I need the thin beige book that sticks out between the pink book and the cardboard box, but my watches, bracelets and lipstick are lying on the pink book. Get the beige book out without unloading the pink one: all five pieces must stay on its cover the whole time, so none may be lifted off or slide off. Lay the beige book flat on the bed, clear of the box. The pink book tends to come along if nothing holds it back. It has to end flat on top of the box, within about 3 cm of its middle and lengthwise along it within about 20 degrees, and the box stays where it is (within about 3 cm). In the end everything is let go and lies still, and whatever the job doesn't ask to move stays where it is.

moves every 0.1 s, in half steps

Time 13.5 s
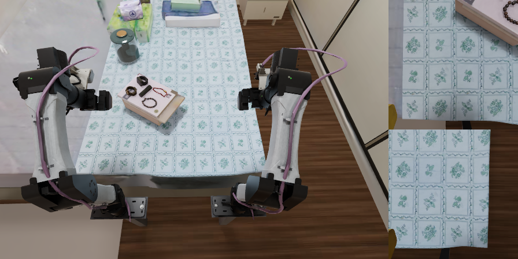C560 R556643357503589545600495504094 L415644355497590544600500508094

R487510504501500504494 L513504506500496500500
R474518510500502510494 L524510512500492500500
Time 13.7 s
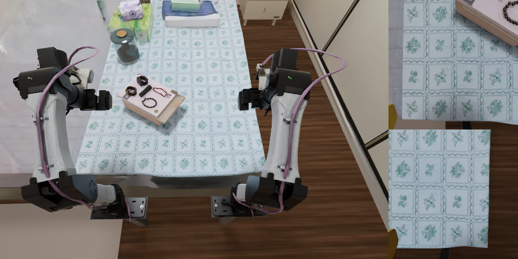C560 R555644357503590544600495504090 L415644356496589545600500508094

R450536520501504520488 L549520524500486498500
R428542528505504529491 L563530533498478498500
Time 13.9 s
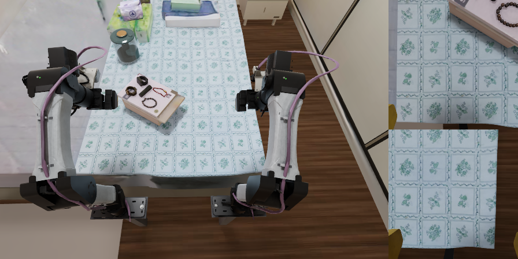C560 R552648358499591542600499504083 L421645358497590544600500508094

R406554539507508542487 L578538544499466496500
R395558547512510551492 L584544553501456496500
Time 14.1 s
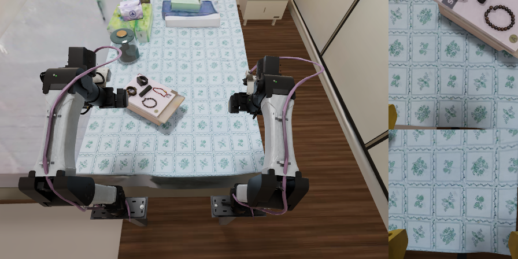C560 R545655360492591540600508503075 L429648361496590543599499511094

R387556554513514557488 L588552557501450496500
R384554559516516562492 L585554559501444496500
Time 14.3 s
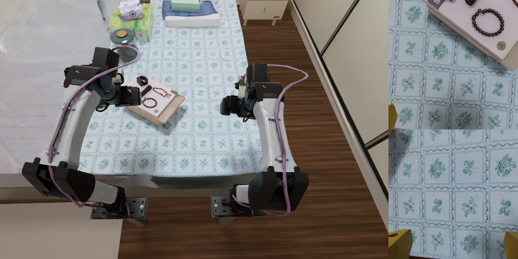C560 R536663362482590540598520500067 L438652365493591542598498519094

R381550565517516566488 L581554558502440498500
R381548567519516570491 L579554558504440499500
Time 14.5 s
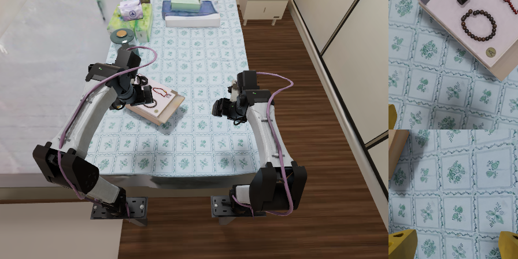C560 R528671365471587541594533497059 L446658369489592538596499529094

R380544571518516574487 L579548558507438497500
R378540575519516578492 L579544558509438497500
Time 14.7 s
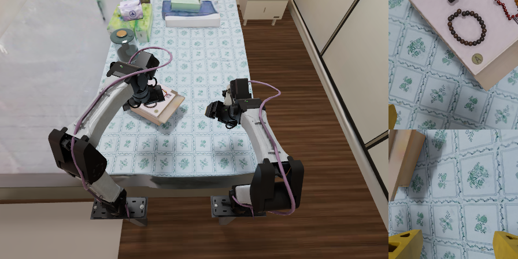C560 R521676367463582543590544494053 L453662372486592537593499537094

R379542579518516582488 L578550556509438497500
R381542579518514586491 L577558550507438497500
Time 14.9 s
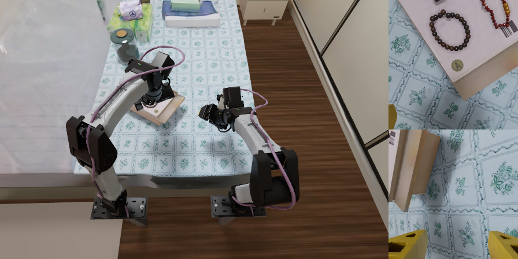C560 R511687371449573545578562489044 L463668378482592535586497551094

R389530581519514590494 L574566545504436499500
R395516580523514593500 L572570541504436499500
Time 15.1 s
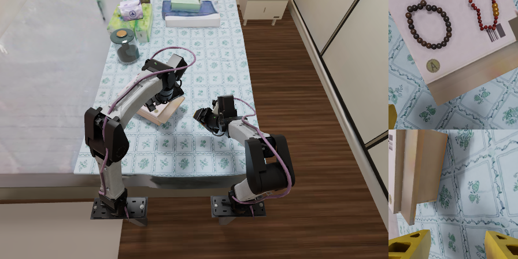C560 R505694374441566546568571485041 L469672382480592534580495559094

R410494574528514588500 L559570532502438500500
R422480568530512584500 L547570520500442502500
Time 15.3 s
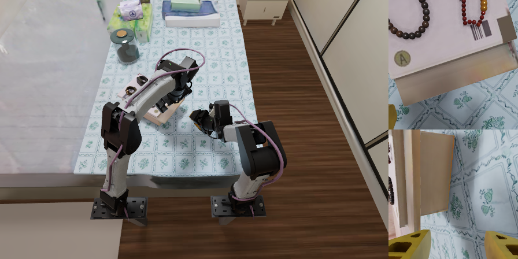C560 R497701379431552551550584481040 L479680387477592532569492572094

R436468556530510576500 L529558511497448504500
R448460544529508568500 L516550503497454506500
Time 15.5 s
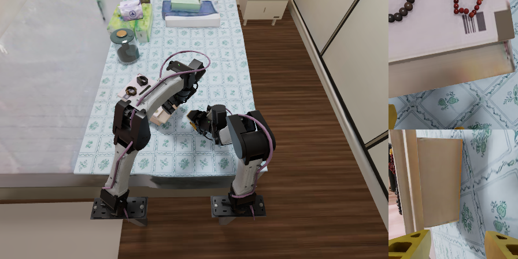C560 R494704382428543554539590481040 L482684390476592530562491578094

R462448532527506553500 L503536494497464508500
R474440522525502543500 L496528489494474509500
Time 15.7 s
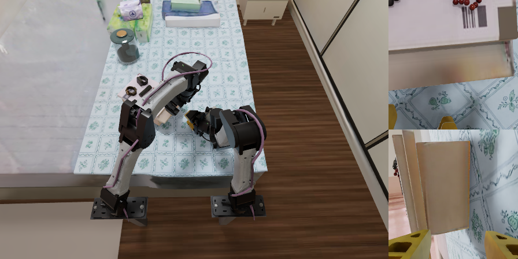C560 R490704384424530558525595483040 L485688391474593527553490584094

R483440515524500528500 L490518486494482511500
R488456508517498519500 L486510485494488511500
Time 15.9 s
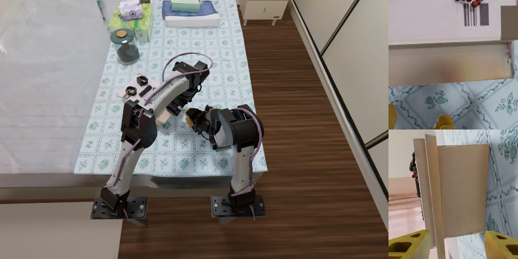C560 R490701386423523560519597487040 L485689392474593527550489586094

R491468503512498512500 L485508481494494513500
R492478501509498508500 L485508481494496513500
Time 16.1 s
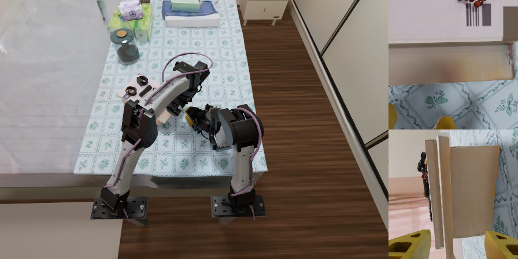C560 R489699386423520560516598489040 L485689391473593526549489587094

R492486499505498505500 L485508483494498513500
R492492499504498503500 L485508483494498513500
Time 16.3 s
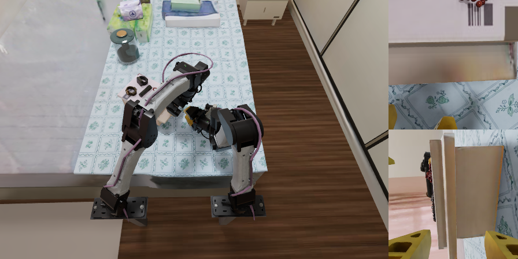C560 R489698386422519560516598490040 L485689391472592526549490587094

R494494499 L486508485494498511500
R496498499 L490506490494498509500
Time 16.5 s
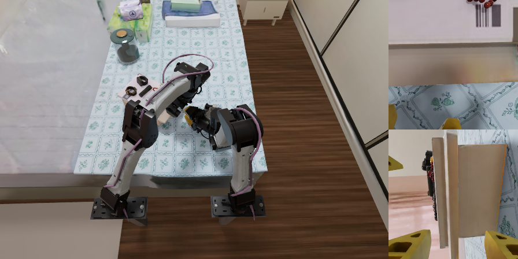C560 R489698386422518560515598490040 L484689390469592524548493587094

L493504495
hold
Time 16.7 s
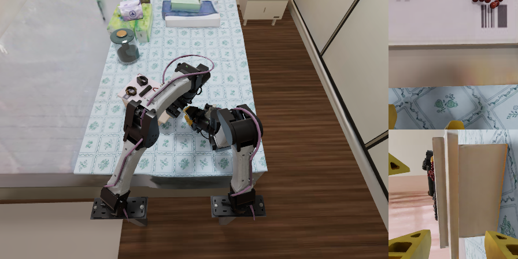C560 R489698386422518560515598491040 L483690389467592523548495588094

hold
hold
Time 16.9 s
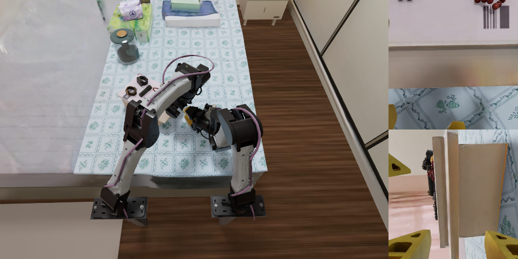C560 R488698386422518560515598491040 L483690389467592523548496588094

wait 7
R482500509503500505500 L485508508495502493500
R465502516507500509500 L469520513488502488500
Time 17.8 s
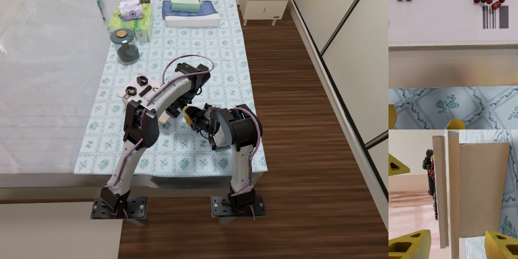C560 R488698386422517560515598491040 L483690389467592523548496588094

R451502524508500512500 L463526514482502485500
R455498527508502512500 L461522516483502483500
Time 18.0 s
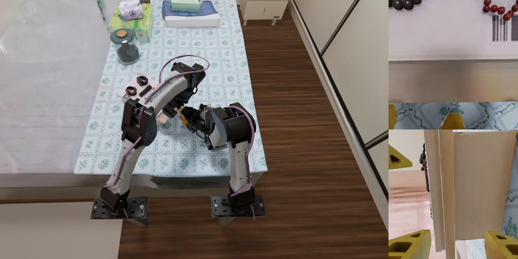C560 R483700387419515557513599492040 L480692390468593519548498588094

R467488529508506512500 L473518514485504481500
R482484525507508509500 L491516505488506486500
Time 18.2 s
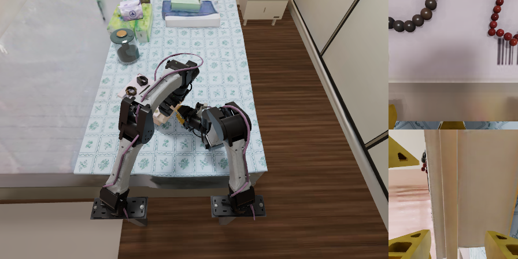C560 R478700389419511557510599495040 L476693392472595515547500588094

R488490522505508509500 L500514500490506486500
R491494519503508507500 L502514498490506488500
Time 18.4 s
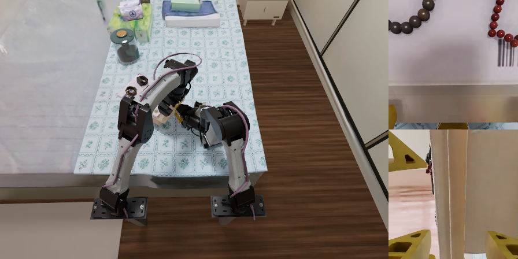C560 R477699390419509557508600496040 L476694392474596514548500588094

R489498518503508505500 L498516500490504490500
R489498516503506505500 L493516503490502490500
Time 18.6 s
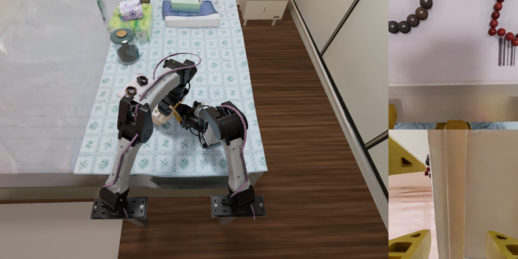C560 R475699391419508558507600496040 L476694392475596513548501588094

R491496515503506505500 L493516503491502492500
R493498517501506504500 L498514502493502493500
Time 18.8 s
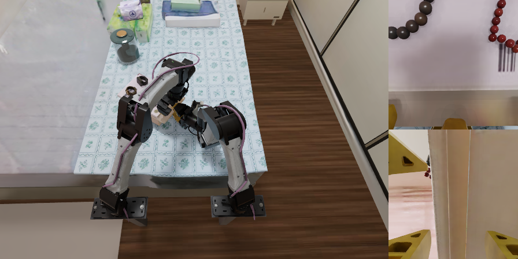C560 R474699392419507558507600497040 L475694393476596512548501588094

R493498515501506504500 L500514498493502495500
R493498515501506504500 L502512498495502495500
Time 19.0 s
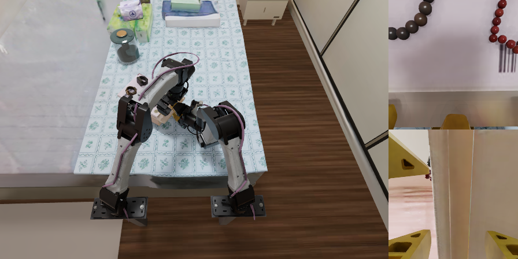C560 R473699393419506558506600497040 L475694393477597512548501588094

R498500510500506502500 L500512498495502495500
R503500509500506502500 L500512498494502497500
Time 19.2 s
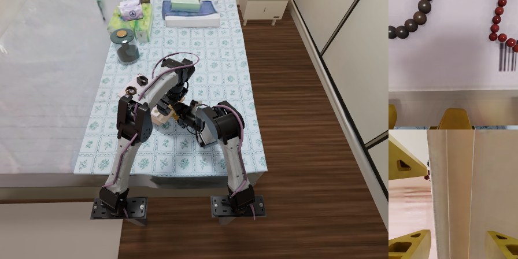C560 R472699393419506558505600498040 L475694392478597511548501587094

R505500507 L500512500494502497500
R507500507 L498512500
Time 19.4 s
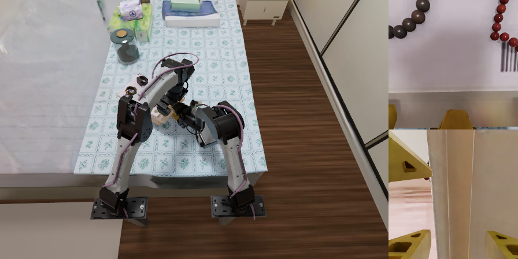C560 R472699393419506558505600497040 L475695392478597511549501587094

R505500507 L500506500
R505500507
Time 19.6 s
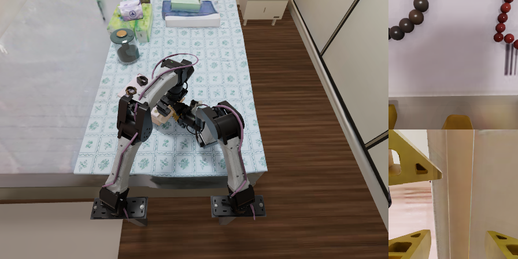C560 R472699394419506559505600497040 L475696392479597509549503587094

R505500505
R504500503
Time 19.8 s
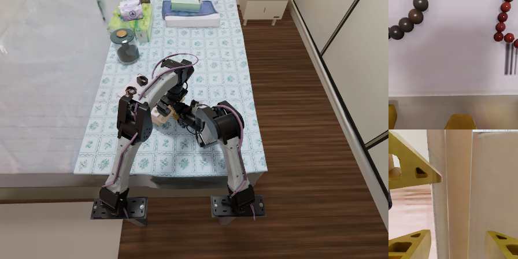C560 R473699394420505560505600497040 L475696392479597509549503587094

hold
hold
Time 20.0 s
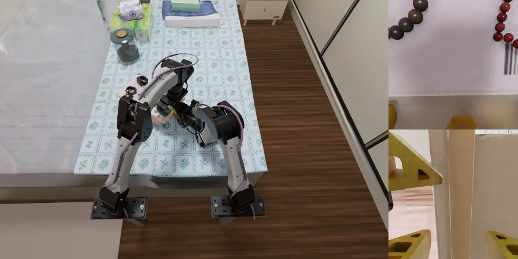C560 R473698394420505560505600498040 L475696392479597509549502587094

hold
hold
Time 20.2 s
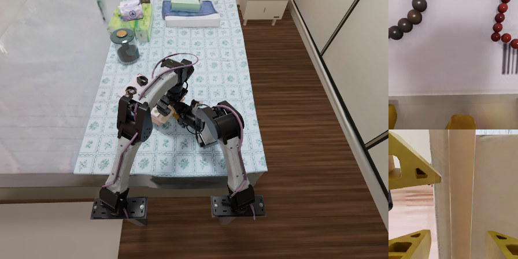C560 R473698394420505560505600498040 L475696393479597510549502587094

hold
hold
R500502500500500500460
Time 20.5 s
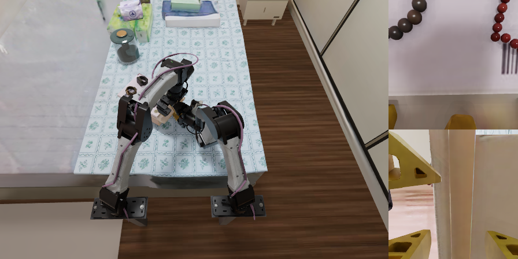C560 R473698394420505560505600498029 L475696393479597510549502587094

R500502500500500500460
R500502500500500500483
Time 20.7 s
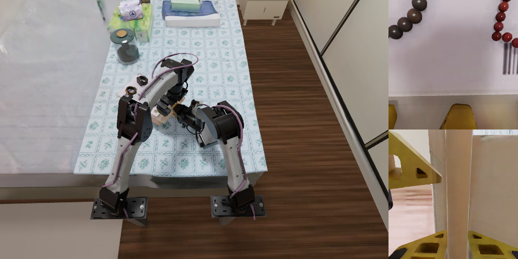C560 R473698394420504560505600499010 L475696392479597509549502587094

R500502500498500500490
R500502500496500499490
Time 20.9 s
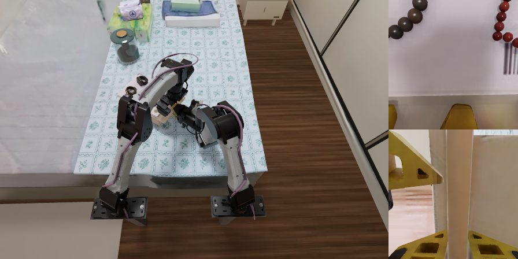C560 R473698394420504560505600499010 L475696392479597509549502587094

R500502500496500499490
R507502495 L498504502
R514502490 L493506503
R527502482 L493506503
R537502474 L493506503
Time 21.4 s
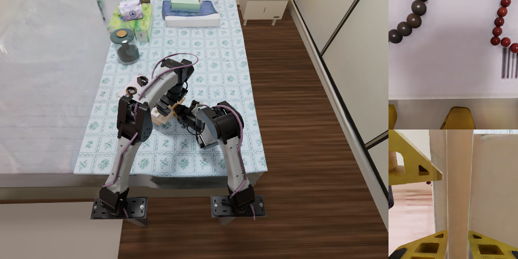C560 R473698394421504561505600499010 L475696392479597509549502587094

R550498466 L493504503
R561494464495498495490 L493502505
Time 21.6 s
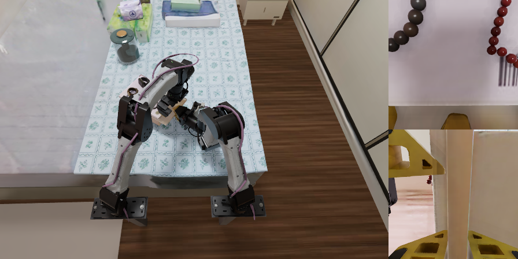C560 R476698391421504561505600500010 L477696391481598508550503587094

R572490459493498495490 L486500510
R576486460495498495490 L479496515505498505500
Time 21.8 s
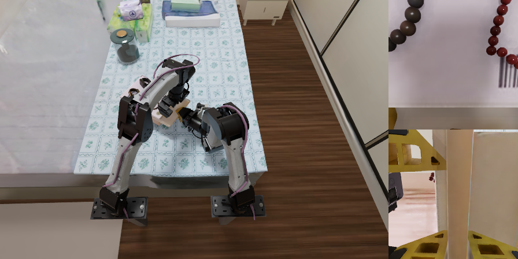C560 R479698389421505560506600499010 L478696390482598507550503586094

R576488460493498495490 L475496518507498507500
R573492462493500495490 L472496520507498507500
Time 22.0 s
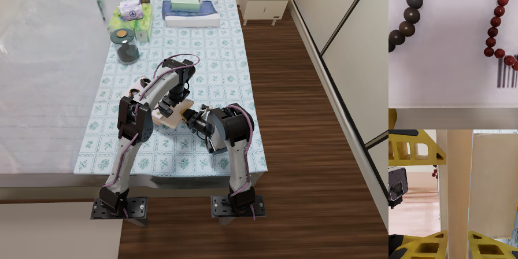C560 R484697386420507560507600498010 L478695390483598507550503586094

R574492460493500495490 L470498519507496509500
R576490460494500497491 L466500519506496511500
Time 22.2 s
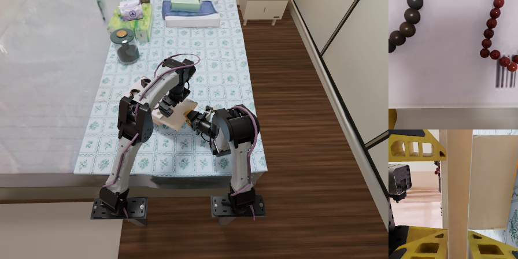C560 R490696382420509560509600497010 L479695390484598507551502586094

R576492460 L466500519506496511500
R572494459494500499490 L466502519506496511500
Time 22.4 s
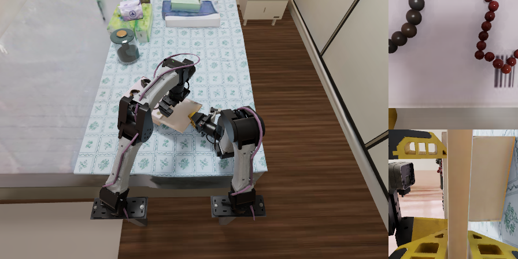C560 R495695379420509559509600497010 L478695391483598508551502586094

R570494457 L469504517507496509500
R570494457 L475506514505496507500
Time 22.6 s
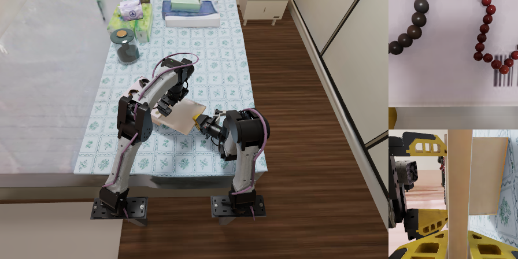C560 R500695376420510559510599496010 L476695392481598508550502587094

R568494459494500499491 L485506508503498505500
R564494460 L493504503
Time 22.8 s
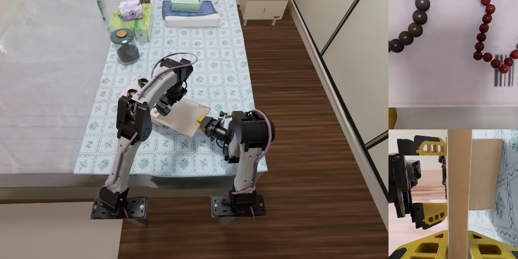C560 R504695374420510559510599496010 L475696393480597509550502587094

R559494461
R555496463 L502502498
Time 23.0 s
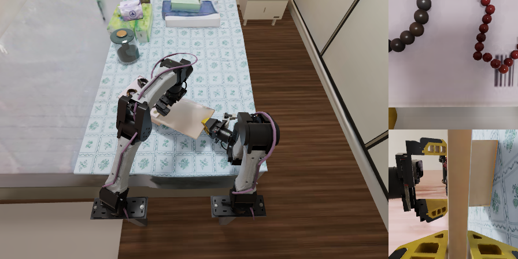C560 R509694371420511559511599496010 L474696393478597510549502587094

R551496464 L505502497
R547496463 L507500497
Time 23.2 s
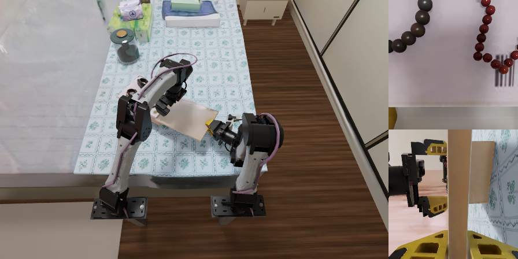C560 R513695369421512560511599494010 L474697393478597510549503587094

R546496465 L507498497
R544486467 L509496497
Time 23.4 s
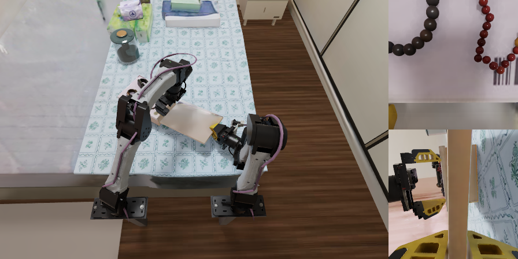C560 R519699367424517562508598483010 L473697393477597510549503587094

R534472469515490494490 L513496494
R526470466519486485490 L513496494
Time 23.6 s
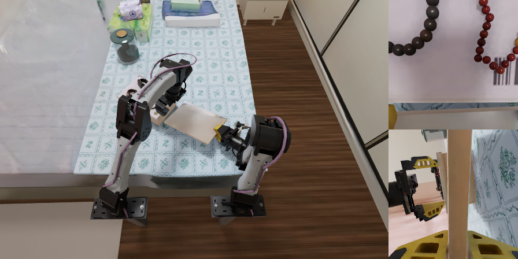C560 R523699366425518564508598481010 L473697393477597510549503587094

R511470471521484485490 L511498496
R503486472515482484490 L511498496
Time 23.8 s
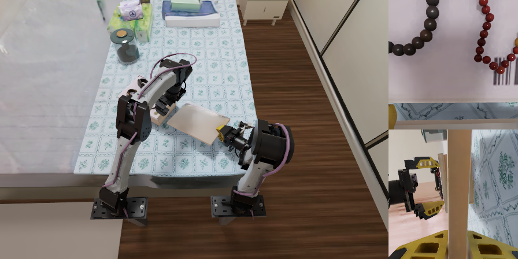C560 R525698365426519564511598483010 L473697393477597510549503587094

R498502473510482488490 L511498496
R500504476508484487490 L511498496
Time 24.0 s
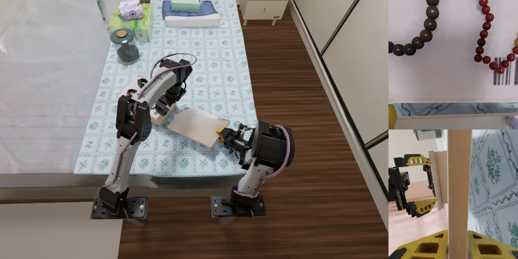C560 R525702362426524562514597479010 L473697393477597510549503587094

R503492482514484488490 L511498496
R500480490518484491490 L509498495
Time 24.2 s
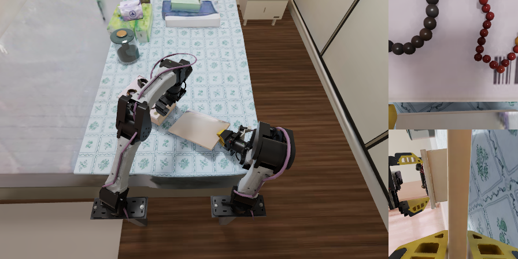C560 R526703361426527561517596478010 L473697393478597509549503587094

R497480493517484493490 L507496497
R497486491515486494490 L502496498
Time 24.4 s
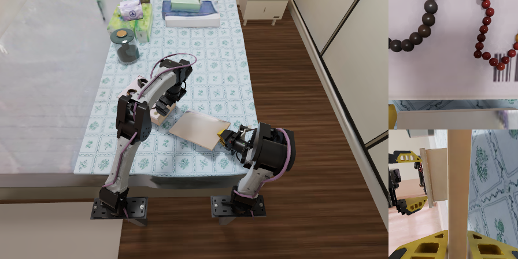C560 R526703361426528561520596481010 L474697393479597509549503587094

R497492491511488496490 L502496500
R498496489509488497490
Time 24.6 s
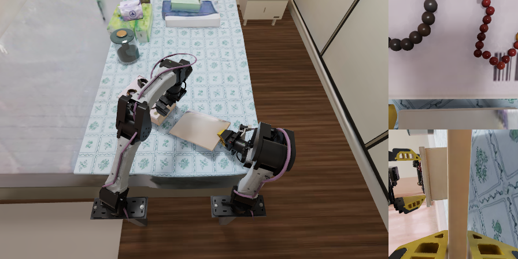C560 R526703361426528561522596482010 L474697393479597509549503587094

R496496489506490499490 L500496500
R496494489504492501490 L500496500
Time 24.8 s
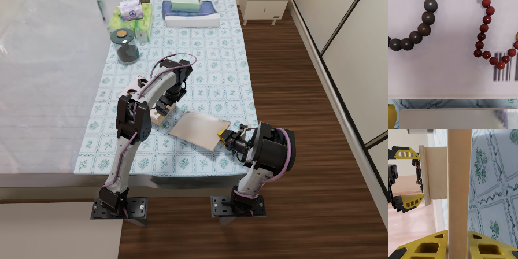C560 R527704362425528560524596484010 L474697393479597509549502587094

R496494489501492504490
R496492489499494504490
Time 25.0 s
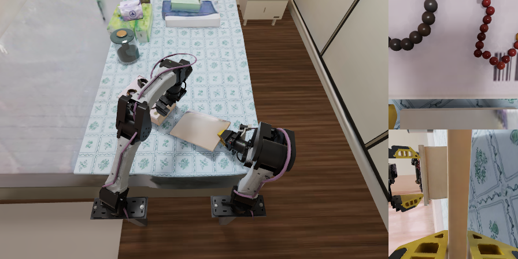C560 R527704362425528560525596485010 L474697393479597509549502587094

R494492489499494506490
R494492489499494506490
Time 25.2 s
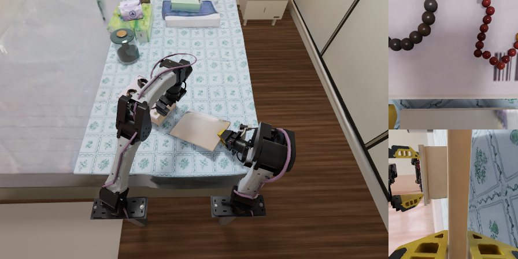C560 R527704361425529560525596485010 L474697393479597509549502587094

R493494491499494506490
R493494491499494504490
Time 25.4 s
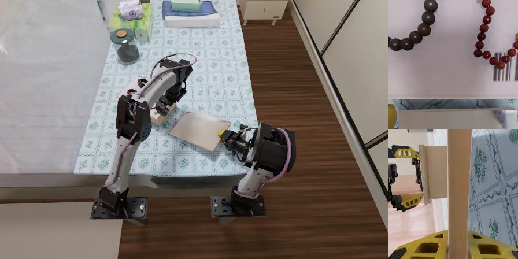C560 R527704361425528560524596485010 L474697393479597509549502587094

R493494493501494504490
R493494493501494504490
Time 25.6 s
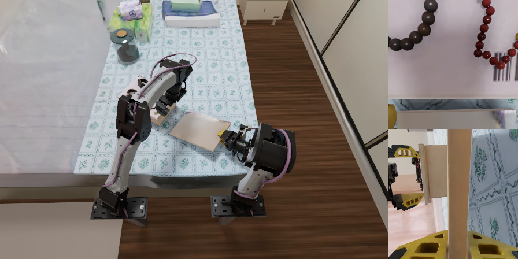C560 R527704361425528559524596484010 L474697393479597509549502587094

R493494495502496502490
R494494497
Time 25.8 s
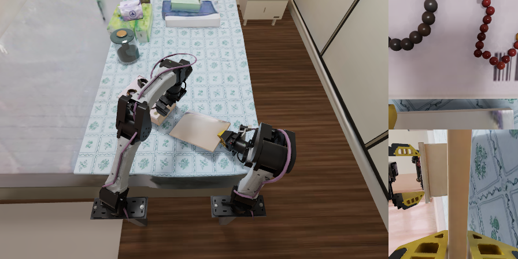C560 R527704360424528559523596484010 L474697393479597509549502587094

R496494499
R498494500
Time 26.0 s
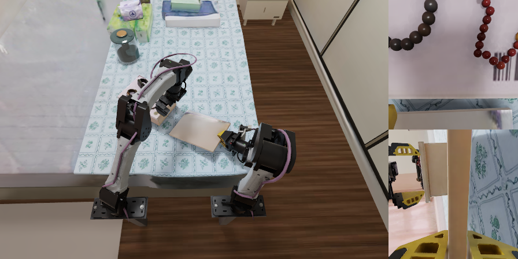C560 R527704360424528559523596484010 L474697393479597509549502587094

R500494500
R500494502
R500494502
R500494502
R502496502
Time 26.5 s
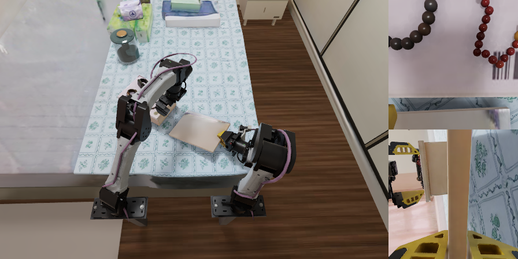C560 R526704360424528558523596483010 L474696393479597509549502587094

R501496504
R501496504
R501496504
R501498504501498492514 L503488496502502502500
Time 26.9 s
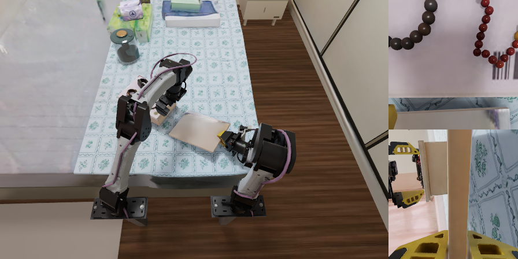C560 R526703360424528558523596483011 L474696393479597509549502587094

R499500504496498485514 L507478493501504504500
R499508506488500476527 L509458483505506507500
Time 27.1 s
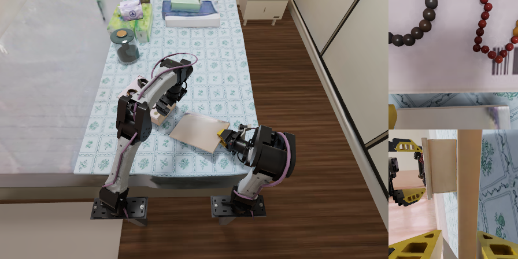C560 R526702360423528558524596486023 L474696393479597509549502587094

R499526508477502466515 L510444475507508507500
R503550505467506458515 L502440462505508509500
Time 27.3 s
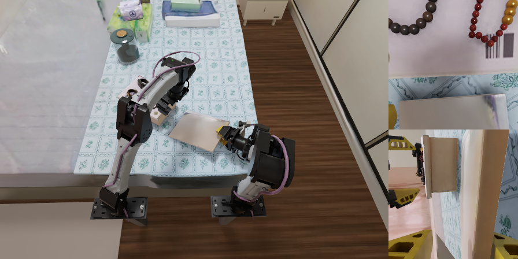C560 R525700361424533556530594486039 L477690391478597513552500585094

R508564499462510451508 L495442457504508511500
R515572492458510448507 L484454449502508513500
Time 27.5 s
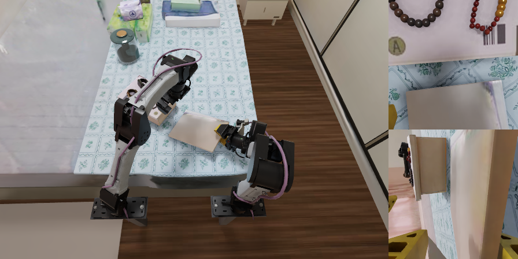C560 R524702361427542553538590481046 L477684388478596516554498584094

R520572487458510446500 L479466444500508514500
R531564485464510449500 L477472441500506512500
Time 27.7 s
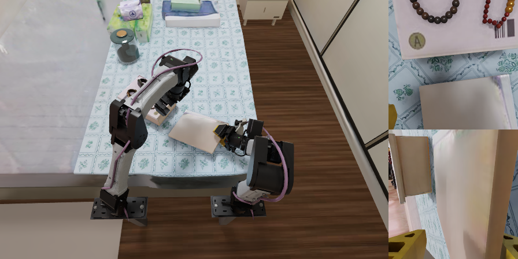C560 R524705361431552550546585474048 L476681383476595517556499583094

R538556480469508454500 L477474445502506513500
R547548475474508459500 L477476445502506511500
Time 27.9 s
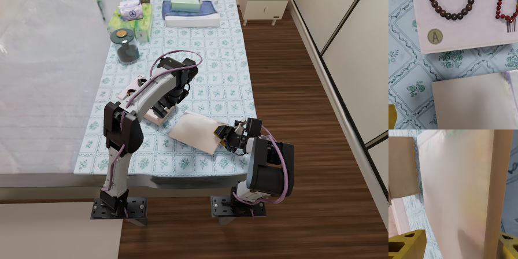C560 R525707360436560548552580470048 L474678378474595518558500582094

R551540472475506465500 L476478447505506509500
R551522472479506468512 L476480447505506509500
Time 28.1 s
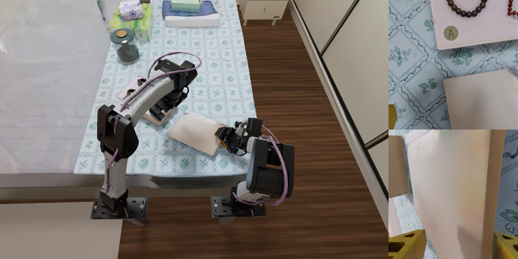C560 R527708358439564546556576468051 L473675372472594519559501580094

R551506472481504470512 L476482449505506509500
R545474475483502471524 L478484452505504507500
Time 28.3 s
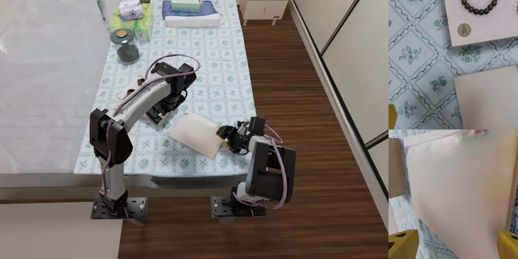C560 R529707358440566546557575468059 L471673369472594521561501580094

R539456472478504472519 L476488451505504507500
R530442469472504473526 L477492456503504507500
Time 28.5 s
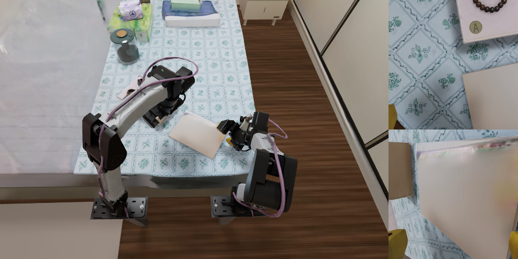C560 R531698360443566548561574470081 L469670363471593522562500578094

R522434465468506472517 L478494462503502507500
R521448461464506476509 L482498473503502507500
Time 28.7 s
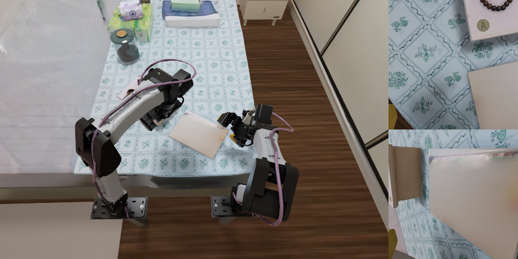C560 R532688361446568549563572471093 L468669359471593524563499578094

R520464457463506478500 L485504479501502506500
R520492453463506480500 L490508490499500506500
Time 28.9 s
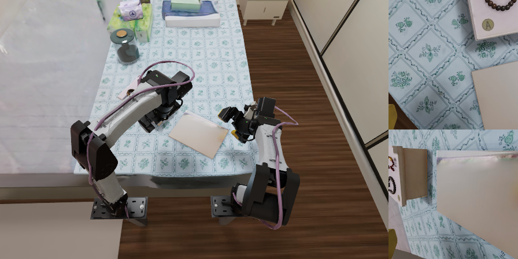C560 R533682361447570548564570469094 L467668357471592525563499577094

R518508454465506482500 L494510497497500506500
R519520461470504483500 L496512501497500506500
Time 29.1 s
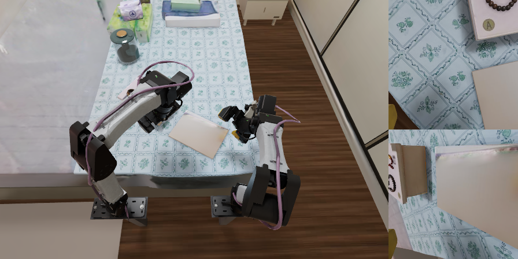C560 R533680359447572545564569466094 L466668357471592525563499577094

R518526467475504482500 L496512501497500506500
R519528473479504482500 L496512501497500506500
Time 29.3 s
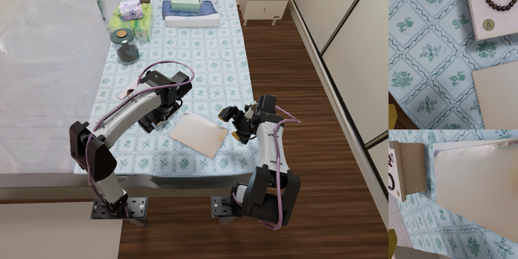C560 R533680358447573544564568464094 L466668357471592525563499577094

R520526477481504481500 L496512501497500506500
R520524479483504481500 L496512501497500506500
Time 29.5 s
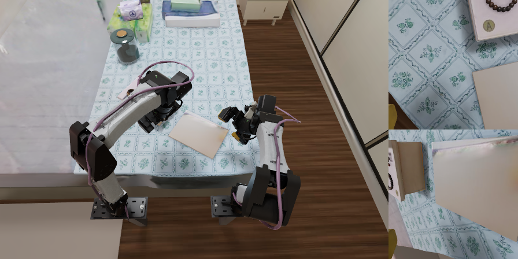C560 R533681358448574543564567463094 L466668357470592525563499577094

R520524479483504483500 L498512500
R519522483485504483500 L500512500
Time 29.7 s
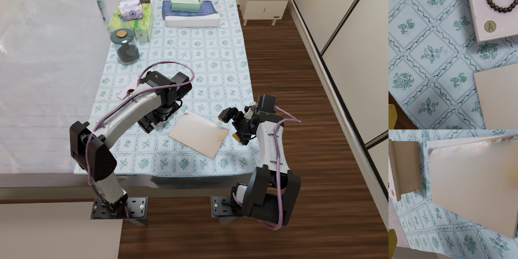C560 R533681357449576541566565462094 L466668357470592525563500577094

R517520485488502486500 L500510500
R514516490491502490500 L502508500
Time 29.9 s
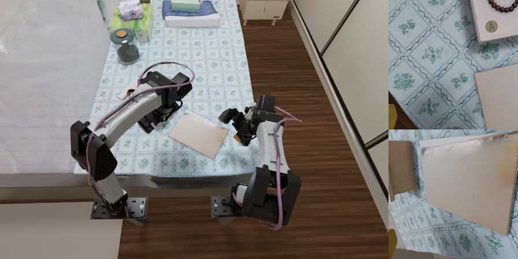C560 R534682356452578540568562460094 L466669357469592525563501577094

R509512493493502493500 L502506500
R506508499
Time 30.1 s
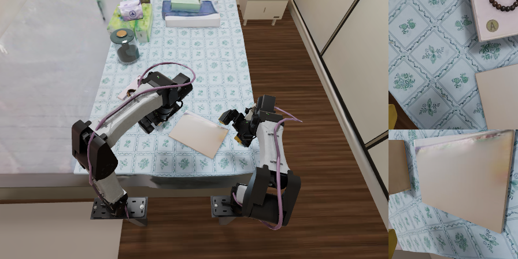C560 R535683355454580538569560459094 L466669357468592524563501577094

R504504503
hold
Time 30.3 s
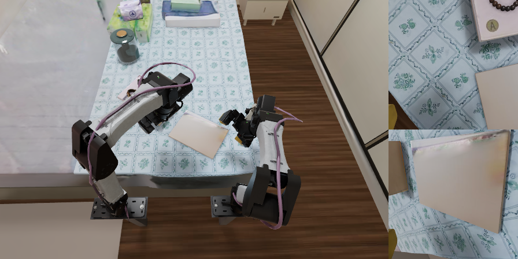C560 R535683355455581538569559458094 L466669357468592524563501577094

hold
hold
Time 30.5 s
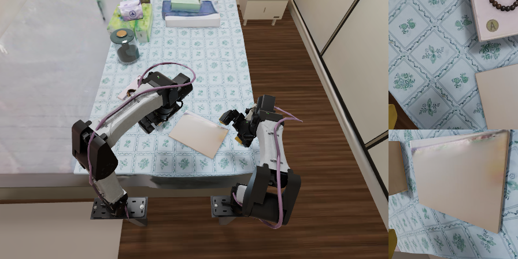C560 R535684355455581538569559458094 L466669357468592524563501577094

hold
hold
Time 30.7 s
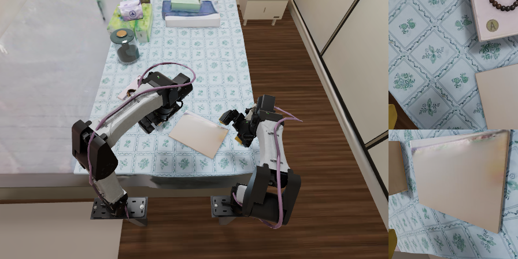C560 R535684355455581538569559458094 L466669357468592524563501577094

hold
hold
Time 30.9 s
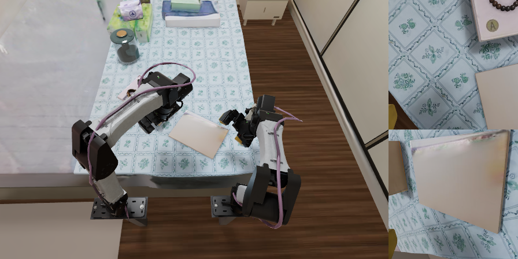C560 R535684355455581538569559458094 L466669357468592524563501577094

hold
hold
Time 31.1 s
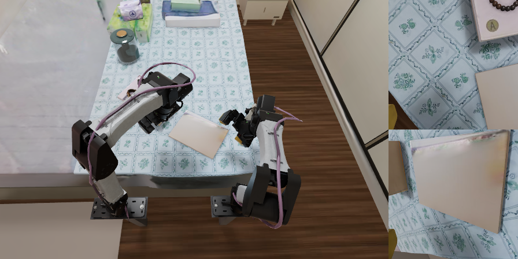C560 R535684355455581538569559458094 L466669357468592524563501577094

hold
hold
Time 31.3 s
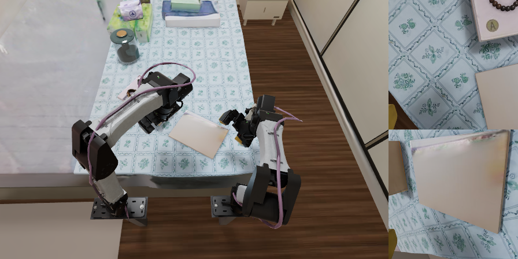C560 R535684355455581538569559458094 L466669357468592524563501577094

hold
hold
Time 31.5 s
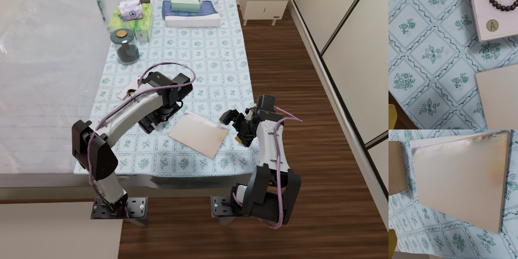C560 R535684355455581538569559458094 L466669357468592524563501577094

done
